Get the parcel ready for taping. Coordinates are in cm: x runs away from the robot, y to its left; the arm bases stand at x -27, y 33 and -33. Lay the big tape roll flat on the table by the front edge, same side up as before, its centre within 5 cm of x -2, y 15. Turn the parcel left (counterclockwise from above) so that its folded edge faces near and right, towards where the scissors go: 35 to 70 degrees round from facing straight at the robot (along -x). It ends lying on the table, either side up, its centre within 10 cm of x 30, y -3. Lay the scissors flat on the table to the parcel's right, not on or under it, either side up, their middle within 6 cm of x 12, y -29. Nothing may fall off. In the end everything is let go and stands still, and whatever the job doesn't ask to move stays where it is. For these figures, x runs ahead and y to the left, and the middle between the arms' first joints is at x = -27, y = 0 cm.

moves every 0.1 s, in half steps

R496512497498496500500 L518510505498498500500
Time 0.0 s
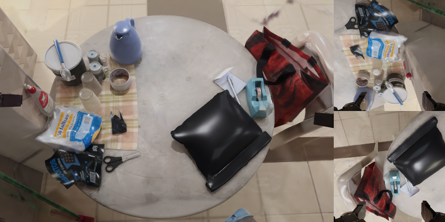C567 R598635302503589546400499509088 L402638317501589545400498507088

R494524497496494499500 L533520509496494499500
R491540495494490497500 L570544520492488497500
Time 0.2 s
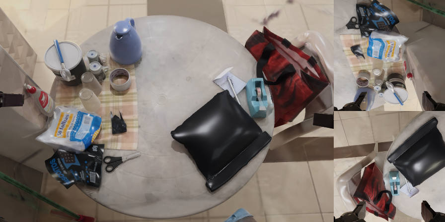C567 R598636302503589545400499508088 L404639318501589545400498506088

R487554494490486497500 L599564529490484497500
R483570491488482496500 L632584538486478496500
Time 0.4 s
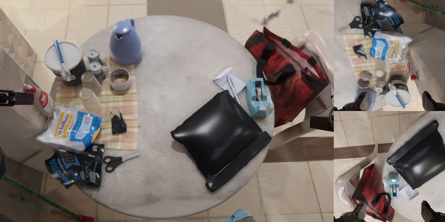C567 R597639301502590544400500506088 L409642319500590543400499503088

R479584489486478496500 L655598545485474494500
R476600486482474495500 L671608547483472493500
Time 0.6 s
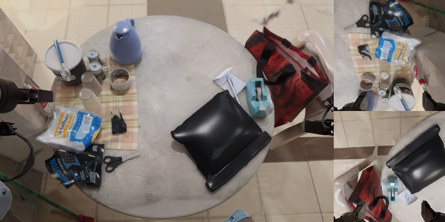C567 R596644301501591542400501502088 L418648322499592540400500498088

R472612484481470493500 L681614551483470493500
R470622483481468493500 L685618549481470493500
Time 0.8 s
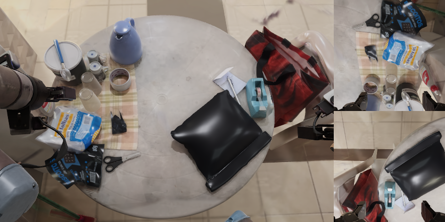C567 R594651300500592538400502496088 L429654325499593536400502492088

R468628483479466493500 L687618550481470495500
R468632481479464493500 L689620550481470495500
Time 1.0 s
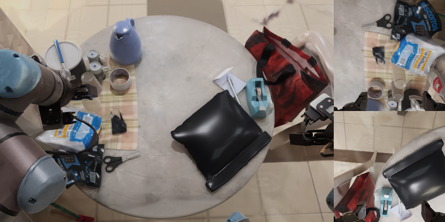C567 R592658299499594534401503488088 L440661328497595532401502485088

R466634481479464493500 L690616552481470493500
R466634481479464493500 L690618552481468493500
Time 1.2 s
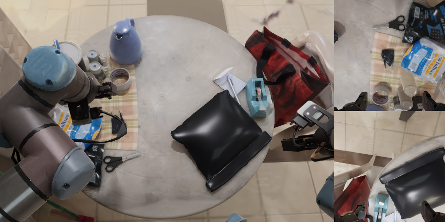C567 R591666298498595530402504481088 L451668331497596528402503479088

R466634481479464493500 L690618552481468493500
R466634481479464493500 L688618552481468493500
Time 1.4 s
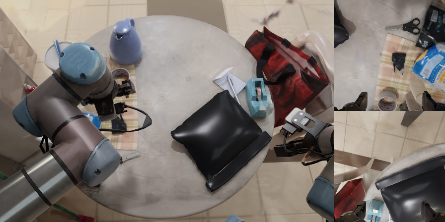C567 R589674297497597525404504473088 L462675335496597524404503472088

R466634481477464493500 L688618552483470493500
R468634481477466493500 L688618552483470493500
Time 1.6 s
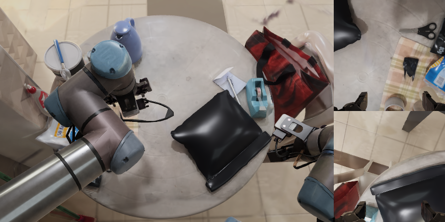C567 R587682295497598520406504466088 L474682338496598520406503466088

R468634481477466493500 L690618552483470493500
R468632481479466493500 L690620552481470493500
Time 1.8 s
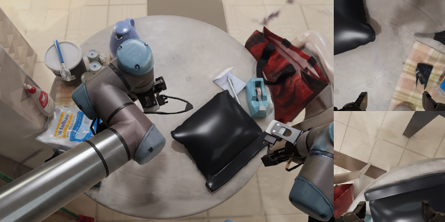C567 R585690294497599515409504459088 L485689341496599516408503460088

R468630481479466493500 L690620552481468493500
R470622482481468495500 L690620552481468493500
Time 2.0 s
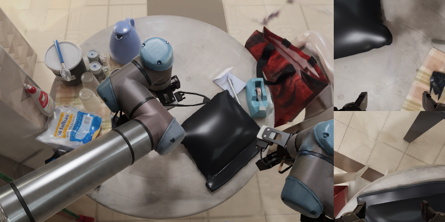C567 R583698293498599511412503453088 L496696344497599512411503454088

R472616482481470495500 L690620552481468493500
R476600484482474495500 L679614548483470493500
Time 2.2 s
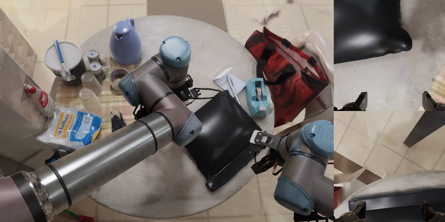C567 R581705292498600507415502447088 L508703347498600508414502448088

R478586487484476496500 L667606545483474493500
R483570489488480496500 L636586536487478494500
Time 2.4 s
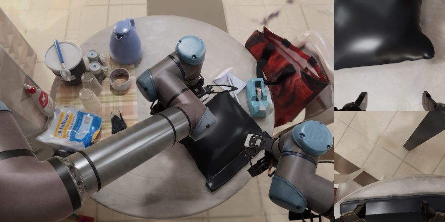C567 R580711292499600503418501443088 L518710350499600504418501443088

R485558492490484497500 L609570528488482496500
R491540495494490497500 L570548518492488497500
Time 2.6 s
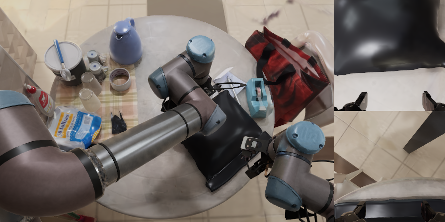C567 R579714291499600501420500440088 L525714352500600502420501440088

R493526495496494499500 L543530510496494499500
R496514497 L523516505
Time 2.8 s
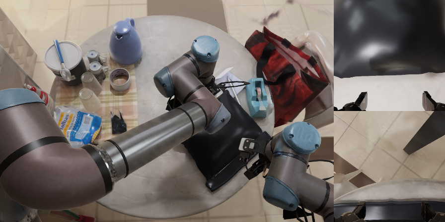C567 R579716291500600500421500439088 L528716353500600500421500439088

R498508498 L512508504
L506504501
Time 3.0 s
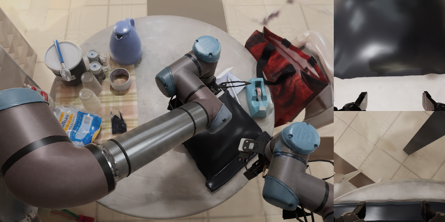C567 R578717291500600500421500439088 L529717353500600500421500439088

L504504501
hold
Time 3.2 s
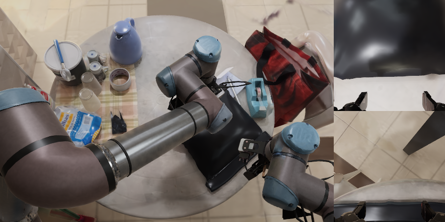C567 R578717290499600500421499439088 L529717353500600500421500439088

hold
hold
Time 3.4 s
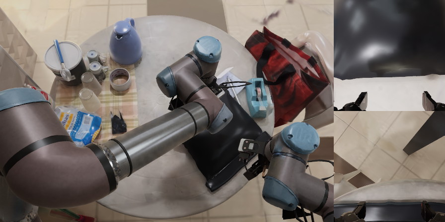C567 R578717290499600500421499439088 L529717353500600500421500439088

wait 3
R498516500 L496516499
R494532499 L494532499
R490560499 L490560499
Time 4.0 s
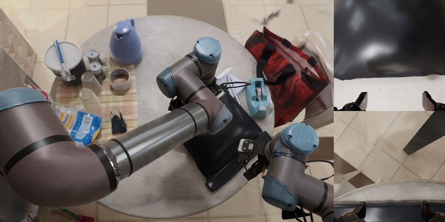C567 R578719290499600500421499439088 L529718353500600500421500439088

R486584498 L486584498498498500500
R488590498 L486590498
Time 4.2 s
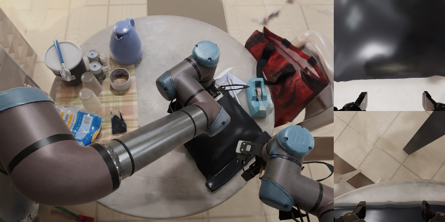C567 R578723290499600500421499439088 L528723353500600500421500438088

R490588499 L488588498
R492580501 L492580497
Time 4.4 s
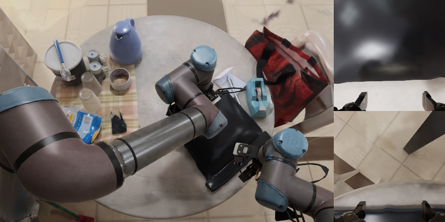C567 R577729290499600500421499439088 L528728353500600500421500438088

R492572501 L497574495
R488556510 L506556489
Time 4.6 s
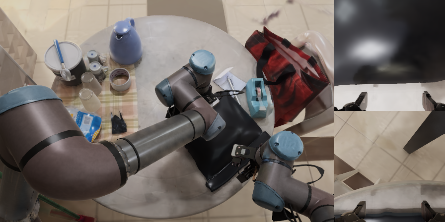C567 R577733291499600500421499439088 L528733353500600500422500438088

R484540516 L511540481
R480524523 L518526476
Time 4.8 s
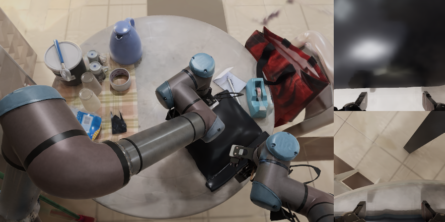C567 R576736291499600500421499439088 L528735352500600500422500438088

R478514527 L520514471
R476506525500498498500 L507508479
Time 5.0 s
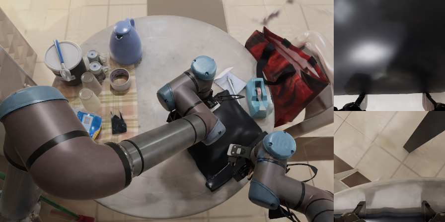C567 R574737293499600499421499439088 L529736350500600500422500438088

R473502520 L494504485
R461500521500496498500 L468502495500498500500
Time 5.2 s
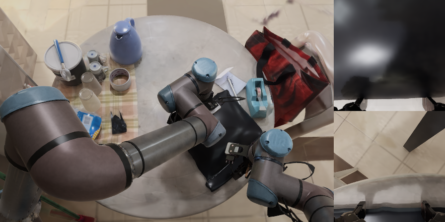C567 R573737294500600500421499438088 L529737349500600499422499438088

R448498521 L449498503500496500500
R433498531500494500500 L425496515500494498500
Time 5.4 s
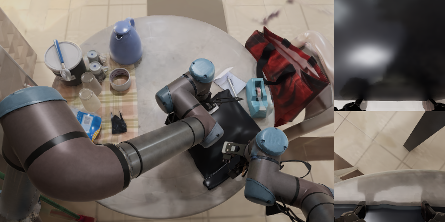C567 R570737295500600500422500438088 L527737349500600499422499437088

R420498539500492500500 L407496525500492498500
R409498553500490500500 L394496537500490498500
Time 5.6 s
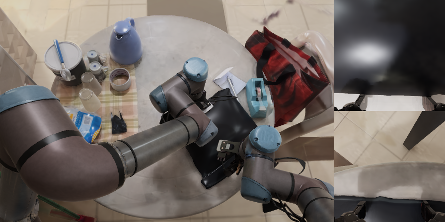C567 R566737297500600500423500436088 L521738350500600499423499436088

R402500564500490500500 L384496548500490500500
R399500580500490500500 L382496564500490500500
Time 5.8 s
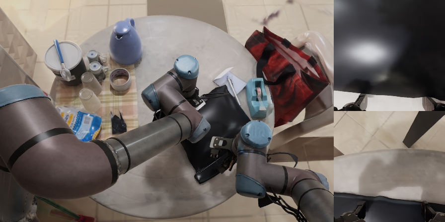C567 R560737301500600500424500435088 L515738353500600499424499434088

R400500592500490500500 L382496576500490500500
R406500603500490500500 L388496587502490500500
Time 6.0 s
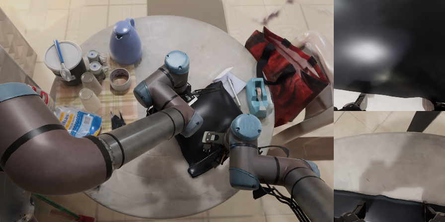C567 R554737306500600500426500433088 L508738357500600499426499433088

R411500610500490500500 L395496594502490500500
R421500610500490500500 L409496596502490500500
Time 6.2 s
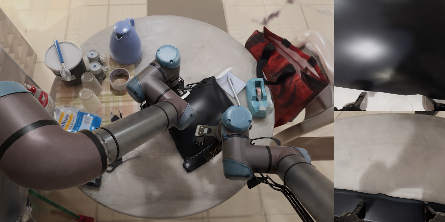C567 R549737313500600500427500432088 L501737363500600500427500431088

R432500607500490500500 L420498593500492500500
R447500589500492500500 L438500578500494500500
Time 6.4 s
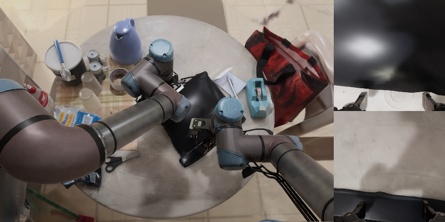C567 R545737319500600500428500430088 L496737368500600500429500430088

R459502573 L452500564
R473502549 L467500544
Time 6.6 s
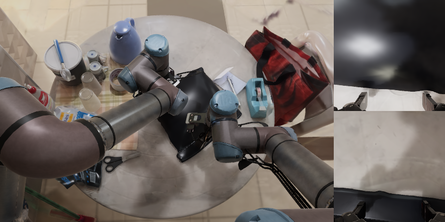C567 R542737324500600500429500429088 L493737373500600500429500429088

R483502530 L480500527
R492500515 L490500515
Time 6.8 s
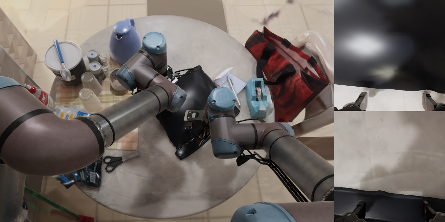C567 R541737326500600500430500429088 L492737375500600500429500429088

R495500507 L495500507
L497500504
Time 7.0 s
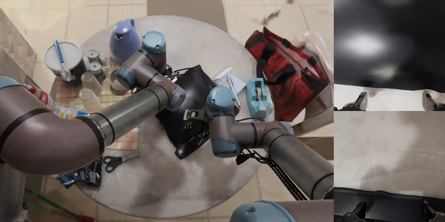C567 R541737327500600500430500429088 L492737375500600500429500429088

hold
hold
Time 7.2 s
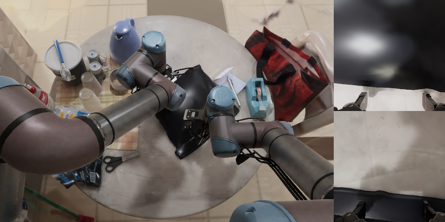C567 R541737327500600500430500429088 L491737375500600500429500429088

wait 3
R507492491 L491492507
R519482481 L481484517
R519446479 L481452519
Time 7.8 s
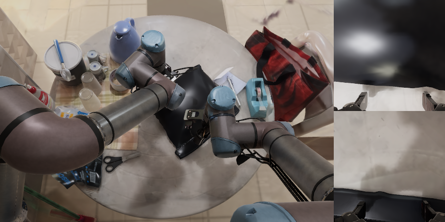C567 R541736326500600500430500429088 L490737376500600500429500429088

R519410481 L483418518
R497376481500508500500 L476372511
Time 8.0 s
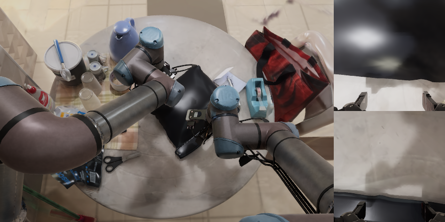C567 R543732325500600500430500429088 L489733377499600499429499429088

R474354482500518500500 L469336504
R432376478502546500495 L431330486505502505500
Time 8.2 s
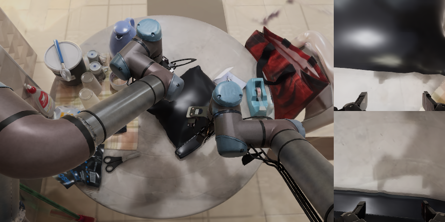C567 R542724324500600499427500431088 L487724377499600499429499429088

R397408471502570500495 L397334471511504508500
R366442462502590500492 L365346458514506512500
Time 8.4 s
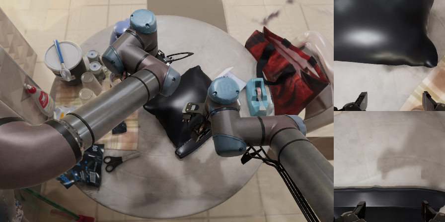C567 R536718322500600500419500441086 L482714376498600501429500430088

R346468459500602500490 L342360449516508514500
R335482456500608500493 L330366443518508515500
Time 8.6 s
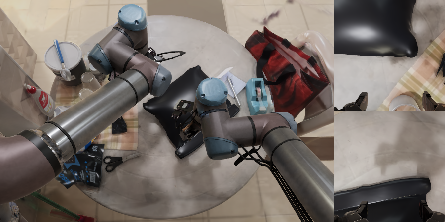C567 R527715320500600500409500459081 L473705373495600505428500431088

R329490455500612500493 L323372440518508515500
R327496452500614500492 L332382443516508514500
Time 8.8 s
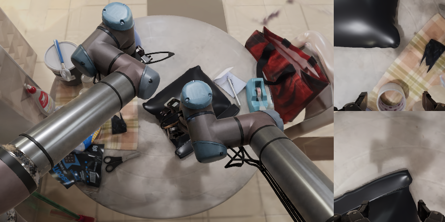C567 R517715317500600500402500481077 L463697370492599508427500432088

R325498452500614500494 L342390445516508514500
R325500452500614500492 L371410455512506512500
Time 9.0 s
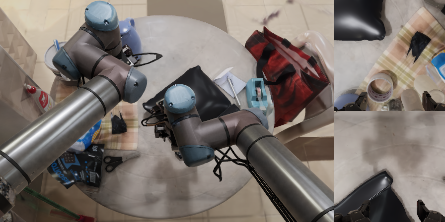C567 R507715314500600500400500505074 L453691367490599512426500433088

R325500452500614500493 L396428463511504510500
R323500454500614500492 L431452476507502507500
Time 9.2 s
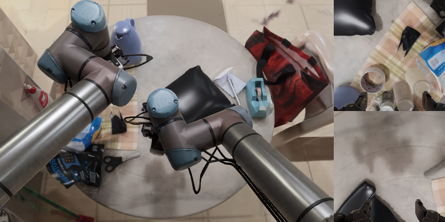C567 R496715312500600500404500529070 L447686364488598514425500434088

R323500452500616500493 L458470486
R323500452500616500493 L477484493
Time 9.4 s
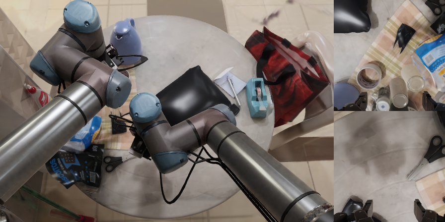C567 R486715309500600500414500551067 L444684363487598515425500434088

R323500452500616500493 L488492496
R333500455500608500494 L494494497
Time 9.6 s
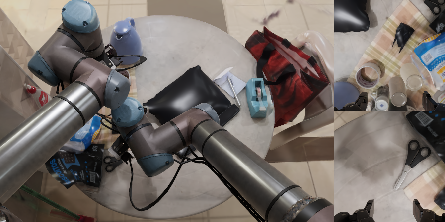C567 R476715306500600500429500570063 L443684363486598515425500434088

R343498457500602500494 L496496497
R370498465500584500495 L498498498
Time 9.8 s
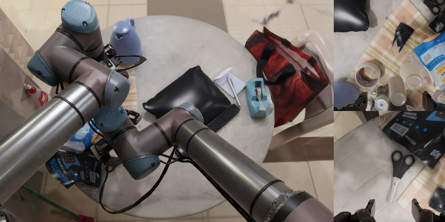C567 R466715304500600500446500584060 L443683363486598515425500434088

R397500471500566500500
R430500480500544500500
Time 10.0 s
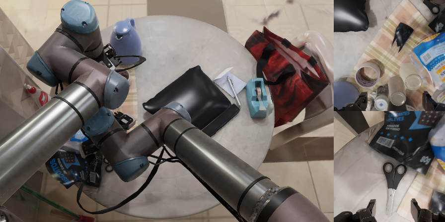C567 R459715302500600500459500591058 L442683363486598516425500434088

R457500488500526500500
R477500493500514500500
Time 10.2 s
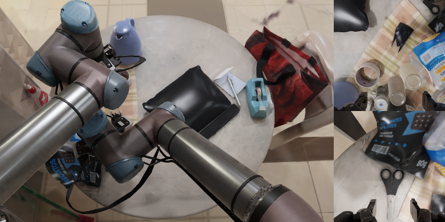C567 R456715301500600500465500594057 L442683363486598516425500434088

R488500496500508500500
R494500499
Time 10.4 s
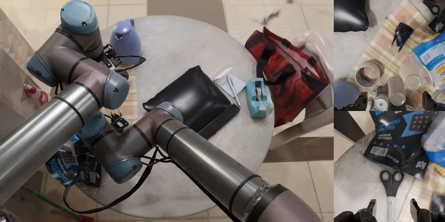C567 R456715301500600500467500594057 L442683363486598516425500434088

hold
hold
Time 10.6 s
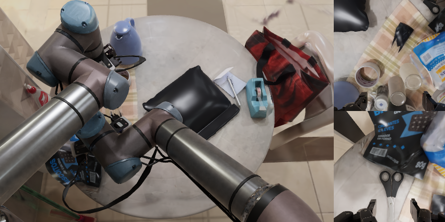C567 R455715301500600500468500595057 L442683363486598516425500434088

hold
hold
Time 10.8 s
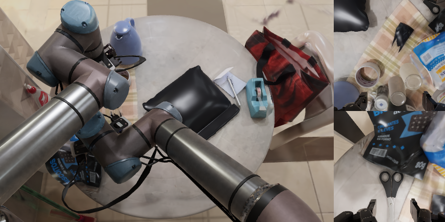C567 R455715301500600500468500595057 L443683363486598516425500434088

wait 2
R502514500
R502530500
R502560498
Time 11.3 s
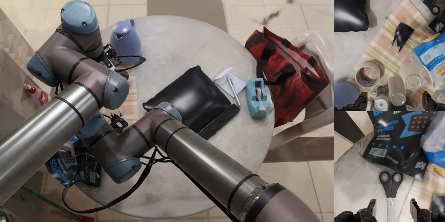C567 R455716301500600500468500595057 L443683363486598516425500434088

R504588499
R504594499500502500500
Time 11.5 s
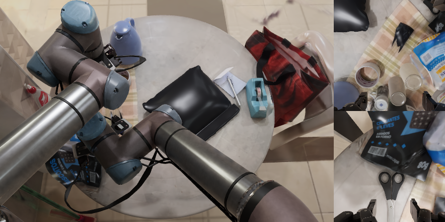C567 R455720301500600500468500595057 L443684363486598516425500434088

R504594499
R504582499
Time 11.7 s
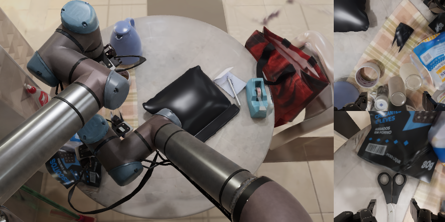C567 R455726301500600500468500595057 L443683363486598516425500434088

R504570499
R504560499
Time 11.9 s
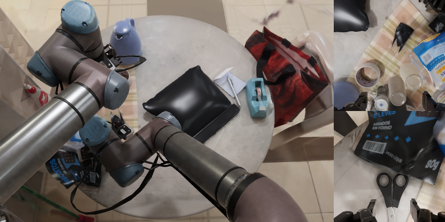C567 R455731301500600500468500595057 L443683363486598516425500434088

R504552499
R504538501
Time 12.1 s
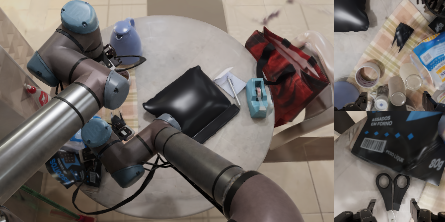C567 R455734300500600500468500595057 L443683363486598516425500434088

R502524500
R502514500
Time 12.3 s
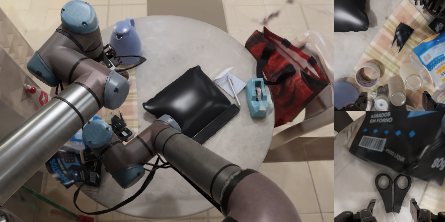C567 R455735300500600500468500595057 L443683363486598516425500434088

R502508500
R502506500500502500460
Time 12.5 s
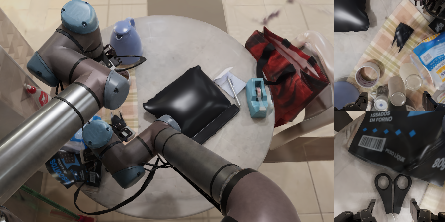C567 R455736300500600500469500595057 L443683363486598516425500434088

R502504500500502500460
R502502500500502500460
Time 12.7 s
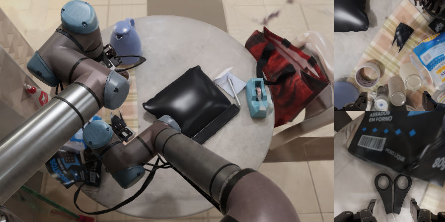C567 R456736301500600500469500595049 L443683363486598516425500434088

hold
R502500500500500500460
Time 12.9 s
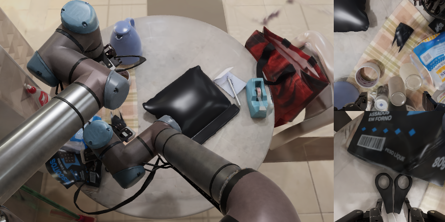C567 R456736301500600500469500595036 L443683363486598516425500434088

R500500498500500500464
R496482497500500500465
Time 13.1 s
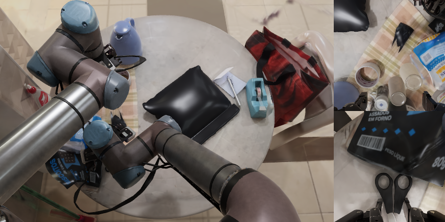C567 R456736301500600500469500595036 L443683363486598516425500434088

R491462495500500500465
R507432491
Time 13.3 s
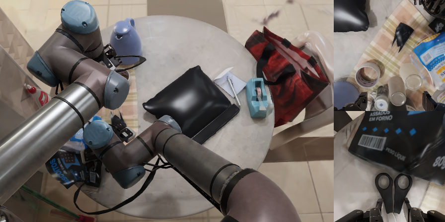C567 R456735300500600500470500595036 L443683363486598516425500434088

R522404489
R536406489
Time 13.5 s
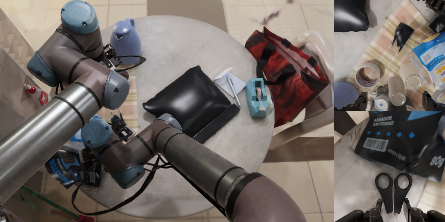C567 R456730300500600500470500595036 L443683363486598516425500434088

R546418491
R538444491
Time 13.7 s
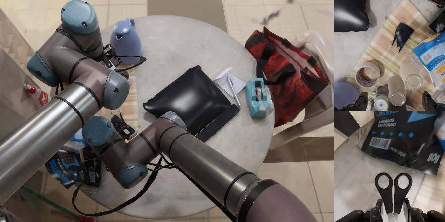C567 R459725299500600500470500595036 L443683363486598516425500434088

R525464494
R515480496
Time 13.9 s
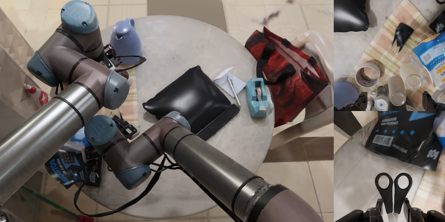C567 R461723299500600500470500595036 L443683363486598516425500434088

R507488497
R502494498
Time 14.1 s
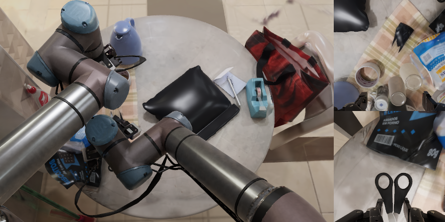C567 R462722298500600500470500595036 L443683363486598516425500434088

hold
hold
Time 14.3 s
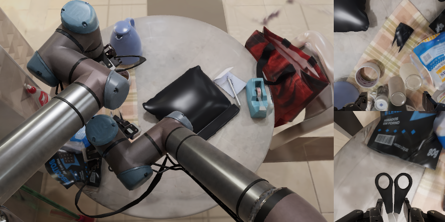C567 R462721298500600500469500595036 L443683363486598516425500434088

hold
hold
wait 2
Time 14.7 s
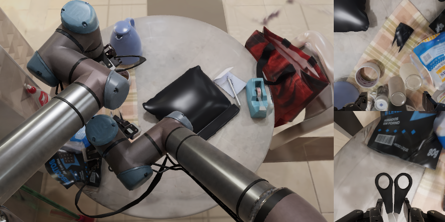C567 R462721298500600500469500595036 L443683363486598516425500434088

hold
hold
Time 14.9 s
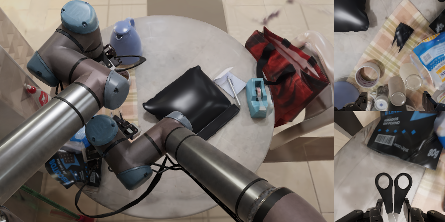C567 R462722298500600500469500595036 L443683363486598516425500434088

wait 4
R521496495500496500490
R540496488
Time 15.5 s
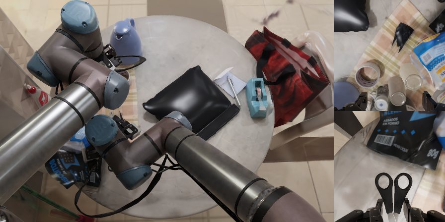C567 R462722298500600500469500595036 L443683363486598516425500434088

R585492474500488500490
R621490461500484500490
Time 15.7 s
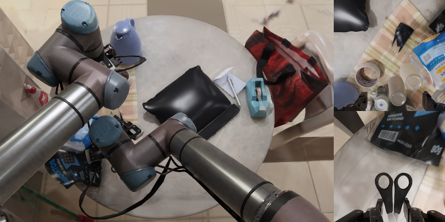C567 R466721297500600500467500595036 L443683363486598516425500434088

R659488449500478500490
R685486440500476500490
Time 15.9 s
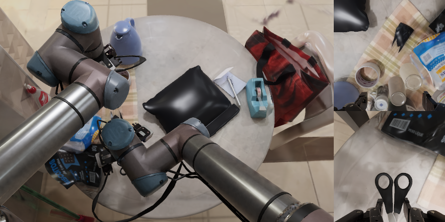C567 R475720295500600500463500593036 L443683363486598516425500434088

R704488443500474500490
R716490447500472500490
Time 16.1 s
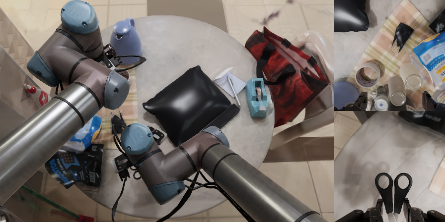C567 R487719291500600500458500591036 L443683363486598516425500434088

R722494464500472500490 L511512510
R726500478500474500490 L522526517
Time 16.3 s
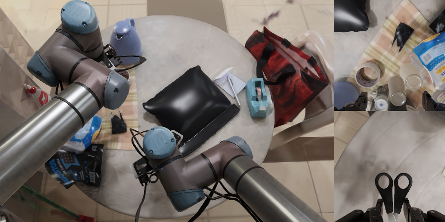C567 R500719289500600500453500588036 L443684363486598516425500434088

R726506501500478500490 L542552532
R726510519500484500490 L562576545
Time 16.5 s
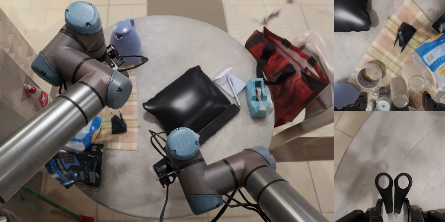C567 R514719289500600500449500586036 L445686365486598516425500434088

R723516539500486500490 L571598553
R718520554500490500490 L576616558
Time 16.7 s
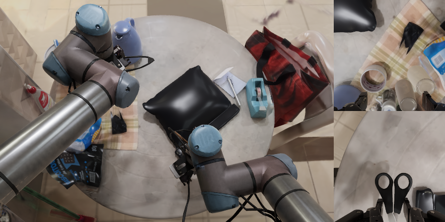C567 R527720291500600500446500584036 L449691368486598516425500434088

R716524568500490500490 L569628553
R713526576500490500490 L558638545
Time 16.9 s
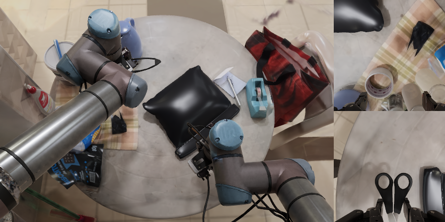C567 R540721296500600500445500583036 L453699371486598516425500434088

R701540574500492500490 L544622533
R690554570500492500490 L531606523
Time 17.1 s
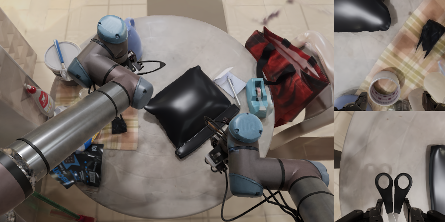C567 R552723301500600501443500582036 L456706374486598516425500434088

R652564555 L518574513
R617570541 L511548506
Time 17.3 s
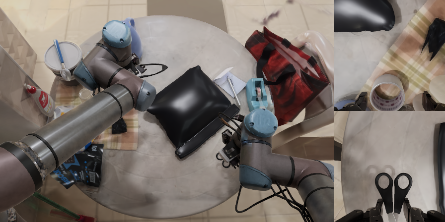C567 R562726305500600501442499581036 L458711375486598516425500434088

R575568525 L506528503
R544564515 L502516500
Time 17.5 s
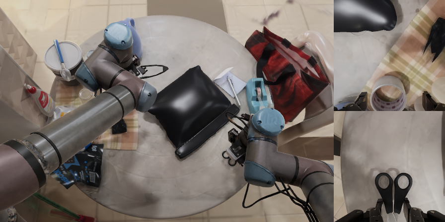C567 R568731307500600501442499581036 L458713375486598516425500434088

R523548505 L500510500
R512532502 L500506500
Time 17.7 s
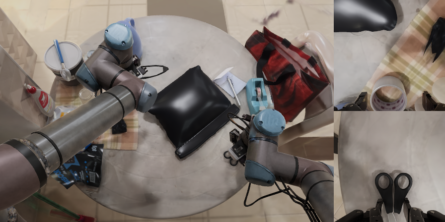C567 R570734307500600501441499581036 L458714375486598516425500434088

R506518499 L500504500
R502510498
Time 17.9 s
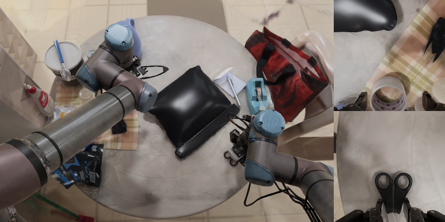C567 R570735307500600501441499581036 L458714375486598516425500434088

R501506496
R501504496
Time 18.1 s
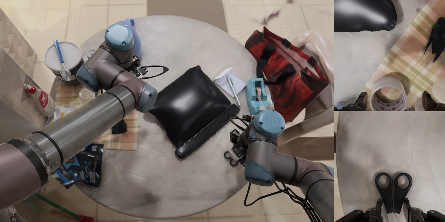C567 R570735307500600501441499581036 L458714375486598516425500434088

hold
hold
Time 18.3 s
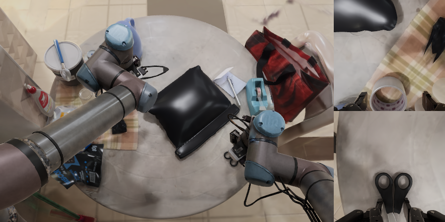C567 R570736307500600501441499581036 L458714375486598516425500434088

hold
hold
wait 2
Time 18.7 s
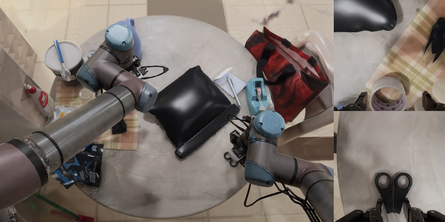C567 R570736307500600500441500581036 L458714375486598515425500434088

R500498502500500500522 L501512504493502493500
R500500502500500500522 L503524508488502488500
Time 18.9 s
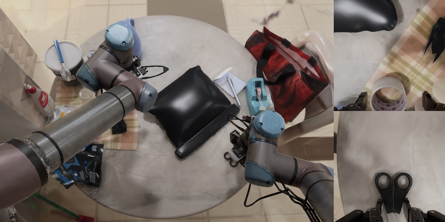C567 R570736307500600500441500581036 L458714375487598515425500434088

R500492502500500500522 L504548513475502478500
R500484502500500500522 L504566517466500471500
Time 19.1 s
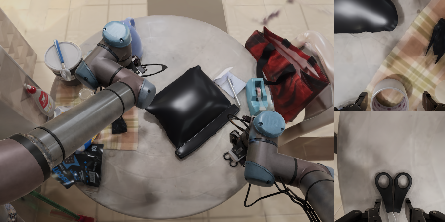C567 R570736307500600500441500581049 L459717376491599511424500435088

R500468502500500500517 L501584518472500474500
R500454502 L499594518479500481500
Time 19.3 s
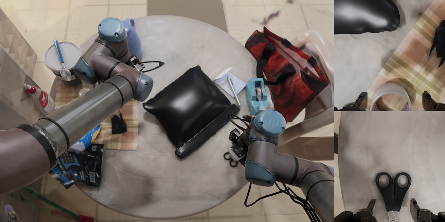C567 R570734307500600500441500581058 L459721377496600504424500435088

R504420501 L493592517488500488500
R508392501 L491586517493500493500
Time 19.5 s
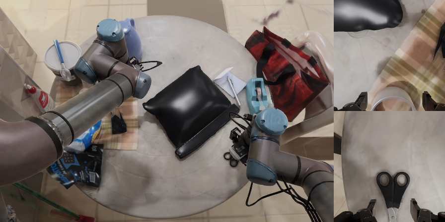C567 R570730307500600500441500581058 L459727378499600501424500435088

R524358500505478495515 L485566520
R540332500512456488515 L480548523
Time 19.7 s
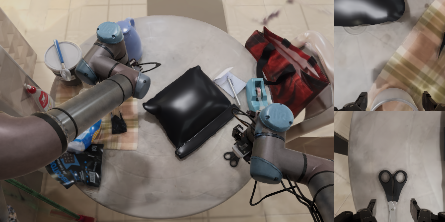C567 R571722307500600501439500580058 L458731379500600500424500435088

R551328497516442484526 L478532527
R557332496517436482526 L476520529
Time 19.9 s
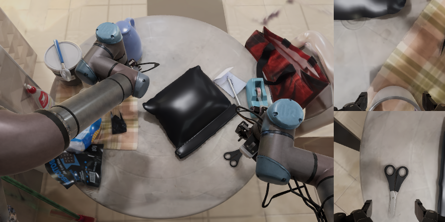C567 R574712307503600504431499572071 L457733380501600500424500435088

R551360495514444486517 L481514521
R543388496512454488515 L486508514
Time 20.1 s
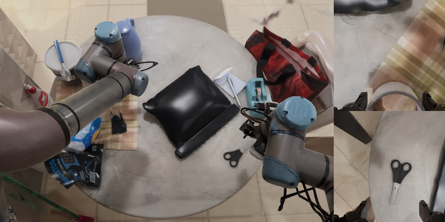C567 R577703307505600508422499562083 L456734382501600500424500435088

R529424498507470491505 L491506507500500500460
R518454499505482495505 L495506503500500500460
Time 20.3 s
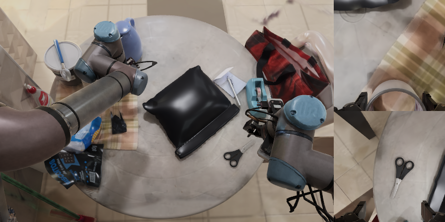C567 R579698307507599510417500556088 L455734383501600500424500435088

R510474499503490496500 L498504502500500500460
R506486501 L498504502
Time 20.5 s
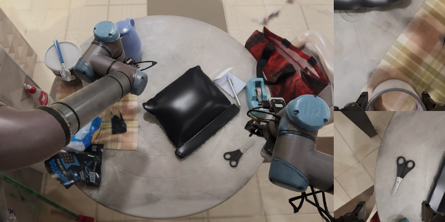C567 R580696307507599511416500554088 L455734383501600500424500435086

R502494500 L500488500500500500460
R502496500 L500474498500500502460
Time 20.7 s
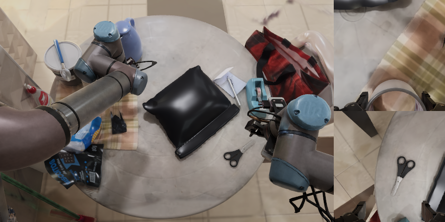C567 R580696307507599511416500554088 L455734383501600500424500435086

L503442494500500502460
L505410493
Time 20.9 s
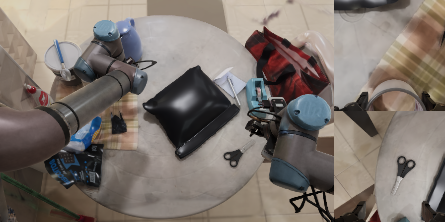C567 R580695307507599511416500554088 L455732382500600499424500435086

L511390483
L514384472
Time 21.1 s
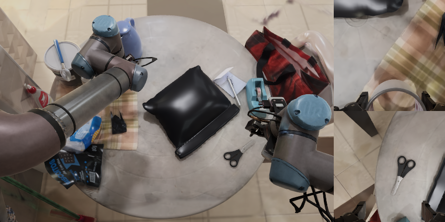C567 R580695307508599511416500554088 L455726382500600499424499435086

L515400466
L515418464
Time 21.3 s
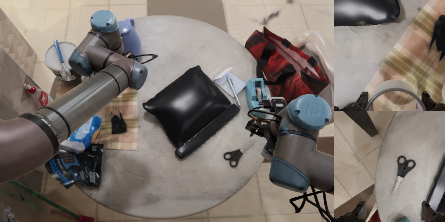C567 R580695307508599511416500554088 L456720380500600499424500435086

L512444473
L507464481
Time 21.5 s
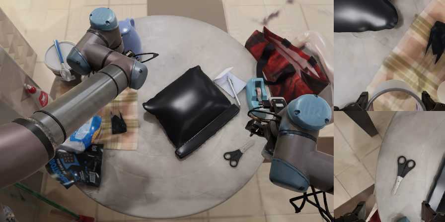C567 R580695307508599511416500554088 L457716378500600499424500435086

L504480488
L503488492
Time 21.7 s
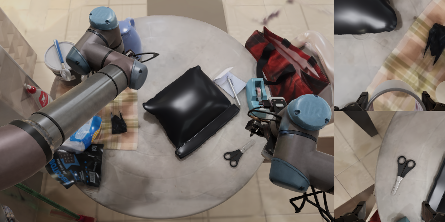C567 R580695307508599511416500554088 L457715378500600499424500435086

L501492496
L501494496
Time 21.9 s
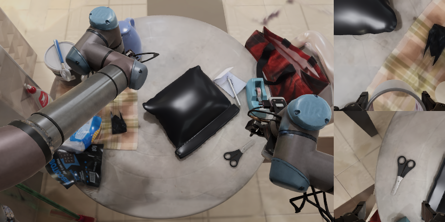C567 R580695307508599511416500554088 L457715377500600499424500435086

L500494498
L500496498
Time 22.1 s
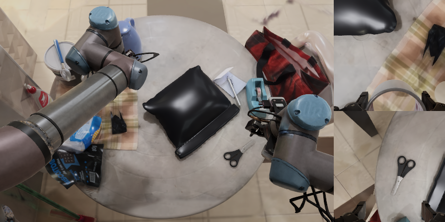C567 R580695307508599511416500554088 L457714377500600500424500435086

hold
hold
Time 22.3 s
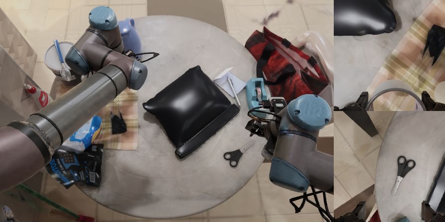C567 R580695307508599511416500554088 L457714377500600500424500435086

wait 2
L503502482
L504502462
L507500422
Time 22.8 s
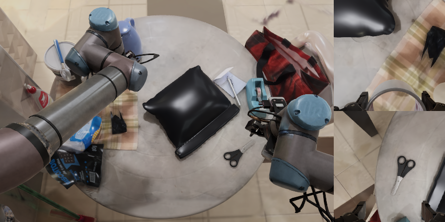C567 R580695307508599511416500554088 L457714375500600499424500435086

L513500387
L516500349
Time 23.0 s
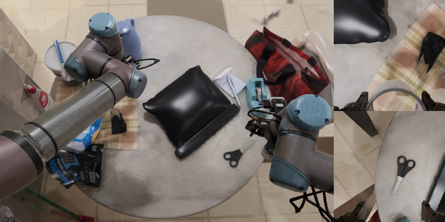C567 R580695307508599511416500554088 L458714369500600499424500435086

L518500321
L519500303
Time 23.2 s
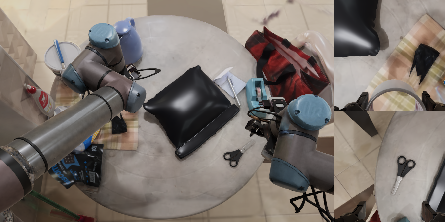C567 R580695307508599511416500554088 L459714358500600500424500435086

L519500290
L519502287
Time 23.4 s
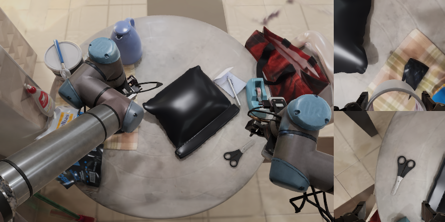C567 R580695307508599511416500554088 L460714346500600500424500435086

L518502282
L518502282
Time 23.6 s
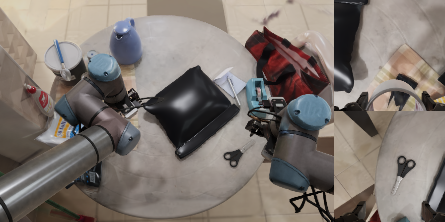C567 R580695307508599511416500554088 L462714333500600500424500435086

L518502282
L518504282
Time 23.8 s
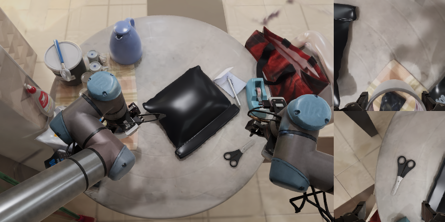C567 R580695307508599511416500554088 L463714320500600500424500435086

L518504282
L517524288
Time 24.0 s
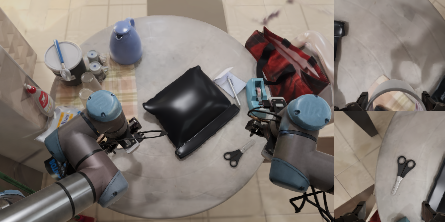C567 R580695307508599511416500554088 L464714306500600500424500435086

L516542292
L513572326
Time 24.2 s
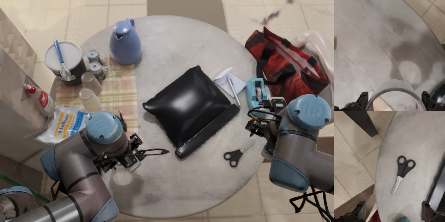C567 R580695307508599511416500554088 L465716294500600500424500435086

L510596360
L508598404
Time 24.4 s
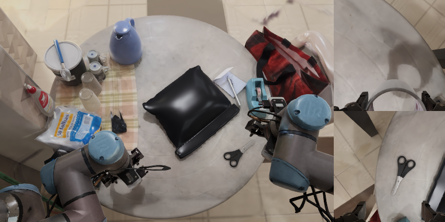C567 R580695307508599511416500554088 L466721285500600500424500435086

L505592436
L502578462
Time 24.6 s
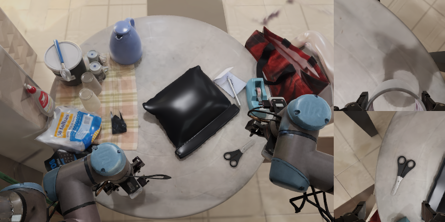C567 R580695307508599511416500554088 L467727280500600500424500435086

L501568478
L499548490
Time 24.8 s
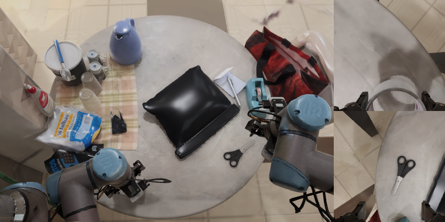C567 R580695307508599511416500554088 L467731279500600500424500435086

L499532494
L500518498
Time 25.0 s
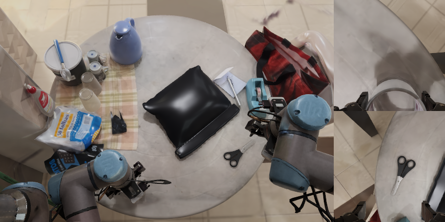C567 R580695307508599511416500554088 L467733278500600500424500435086

L500510498
L500504500
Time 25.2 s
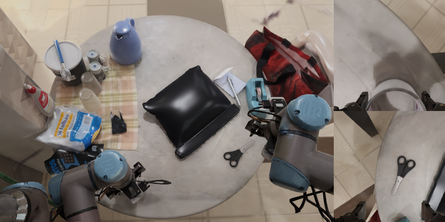C567 R580695307508599511416500554088 L467734278500600500424500435086

hold
hold
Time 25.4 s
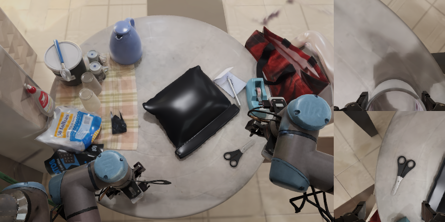C567 R580695307508599511416500554088 L467734278500600500424500435086

L500502500500500500514
hold
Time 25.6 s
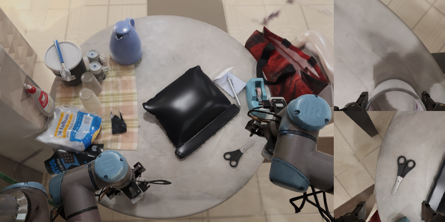C567 R580695307508599511416500554088 L467734278500600500424500435086

L507494491
L515486480
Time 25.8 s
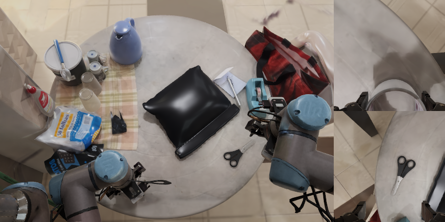C567 R580695307508599511416500554088 L467734278500600500424500435087

L517458480
L517432482
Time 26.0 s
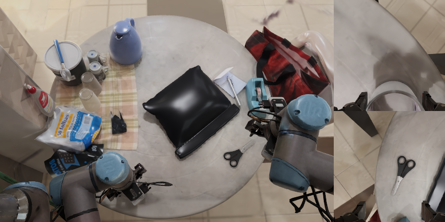C567 R580695307508599511416500554088 L468732277500600500424500435087

L507392491
L496362499
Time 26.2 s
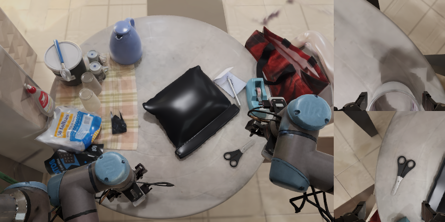C567 R580695307508599511416500554088 L469727276500600500424500435087

L473340516
L451330533
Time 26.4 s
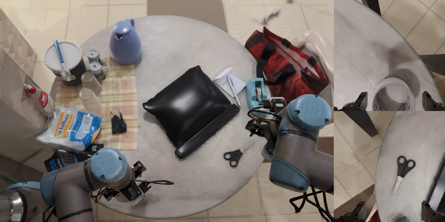C567 R580695307508599511416500554088 L468718277500600500424500435087

L437338541
L431352546
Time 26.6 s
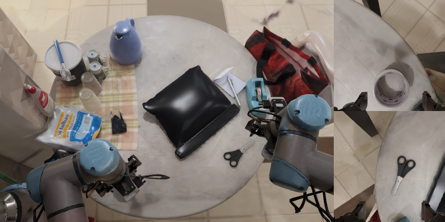C567 R580695307508599511416500554088 L464708279500600500424500435087

L440380540
L449406533
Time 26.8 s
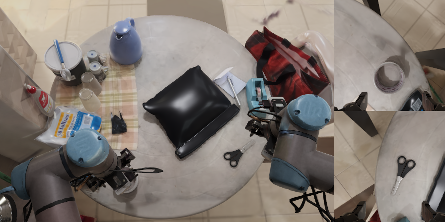C567 R580695307508599511416500554088 L460700282500600500424500435087

L467438521
L480460513
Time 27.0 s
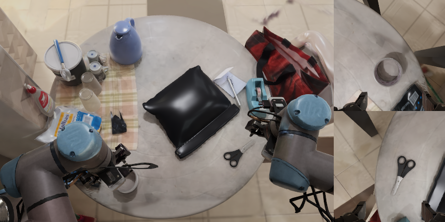C567 R580695307508599511416500554088 L458696283500600500424500435087

L489478508
L493488503
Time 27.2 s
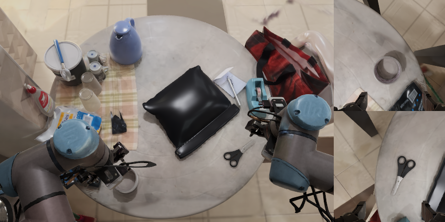C567 R580695307508599511416500554088 L457695284500600500424500435087

L498492502
L498494502
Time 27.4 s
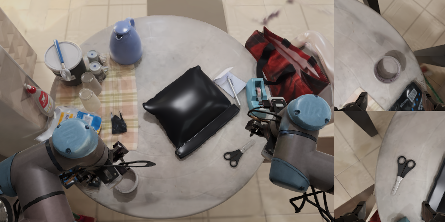C567 R580695307508599511416500554088 L457694284500600500424500435087

L500496500
hold
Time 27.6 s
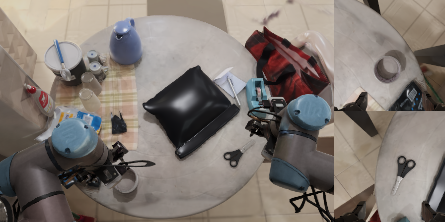C567 R580695307508599511416500554088 L457694284500600500424500435087

hold
hold
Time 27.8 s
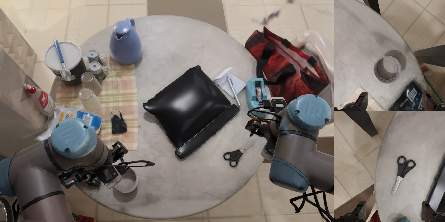C567 R580695307508599511416500554088 L457694284500600500424500435087

hold
hold
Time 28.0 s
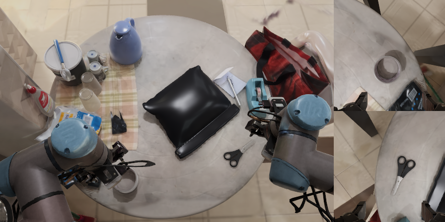C567 R580695307508599511416500554088 L457694284500600500424500435087

hold
hold
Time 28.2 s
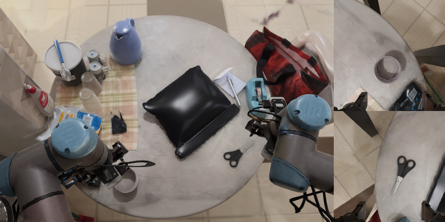C567 R580695307508599511416500554088 L457694284500600500424500435087

hold
hold
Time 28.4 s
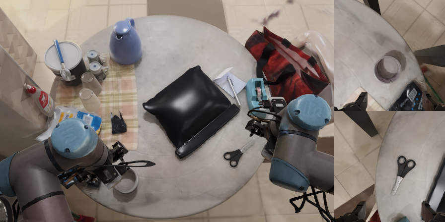C567 R580695307508599511416500554088 L457694284500600500424500435087

hold
hold
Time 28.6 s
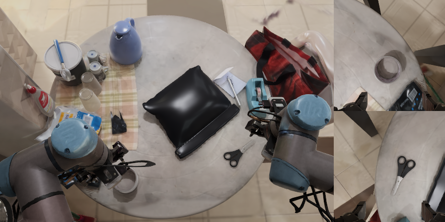C567 R580695307508599511416500554088 L457694284500600500424500435087

hold
hold
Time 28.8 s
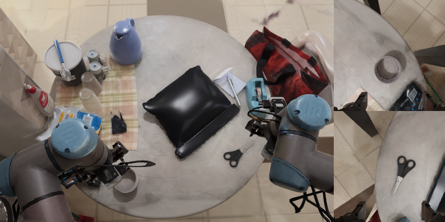C567 R580695307508599511416500554088 L457694284500600500424500435087

done
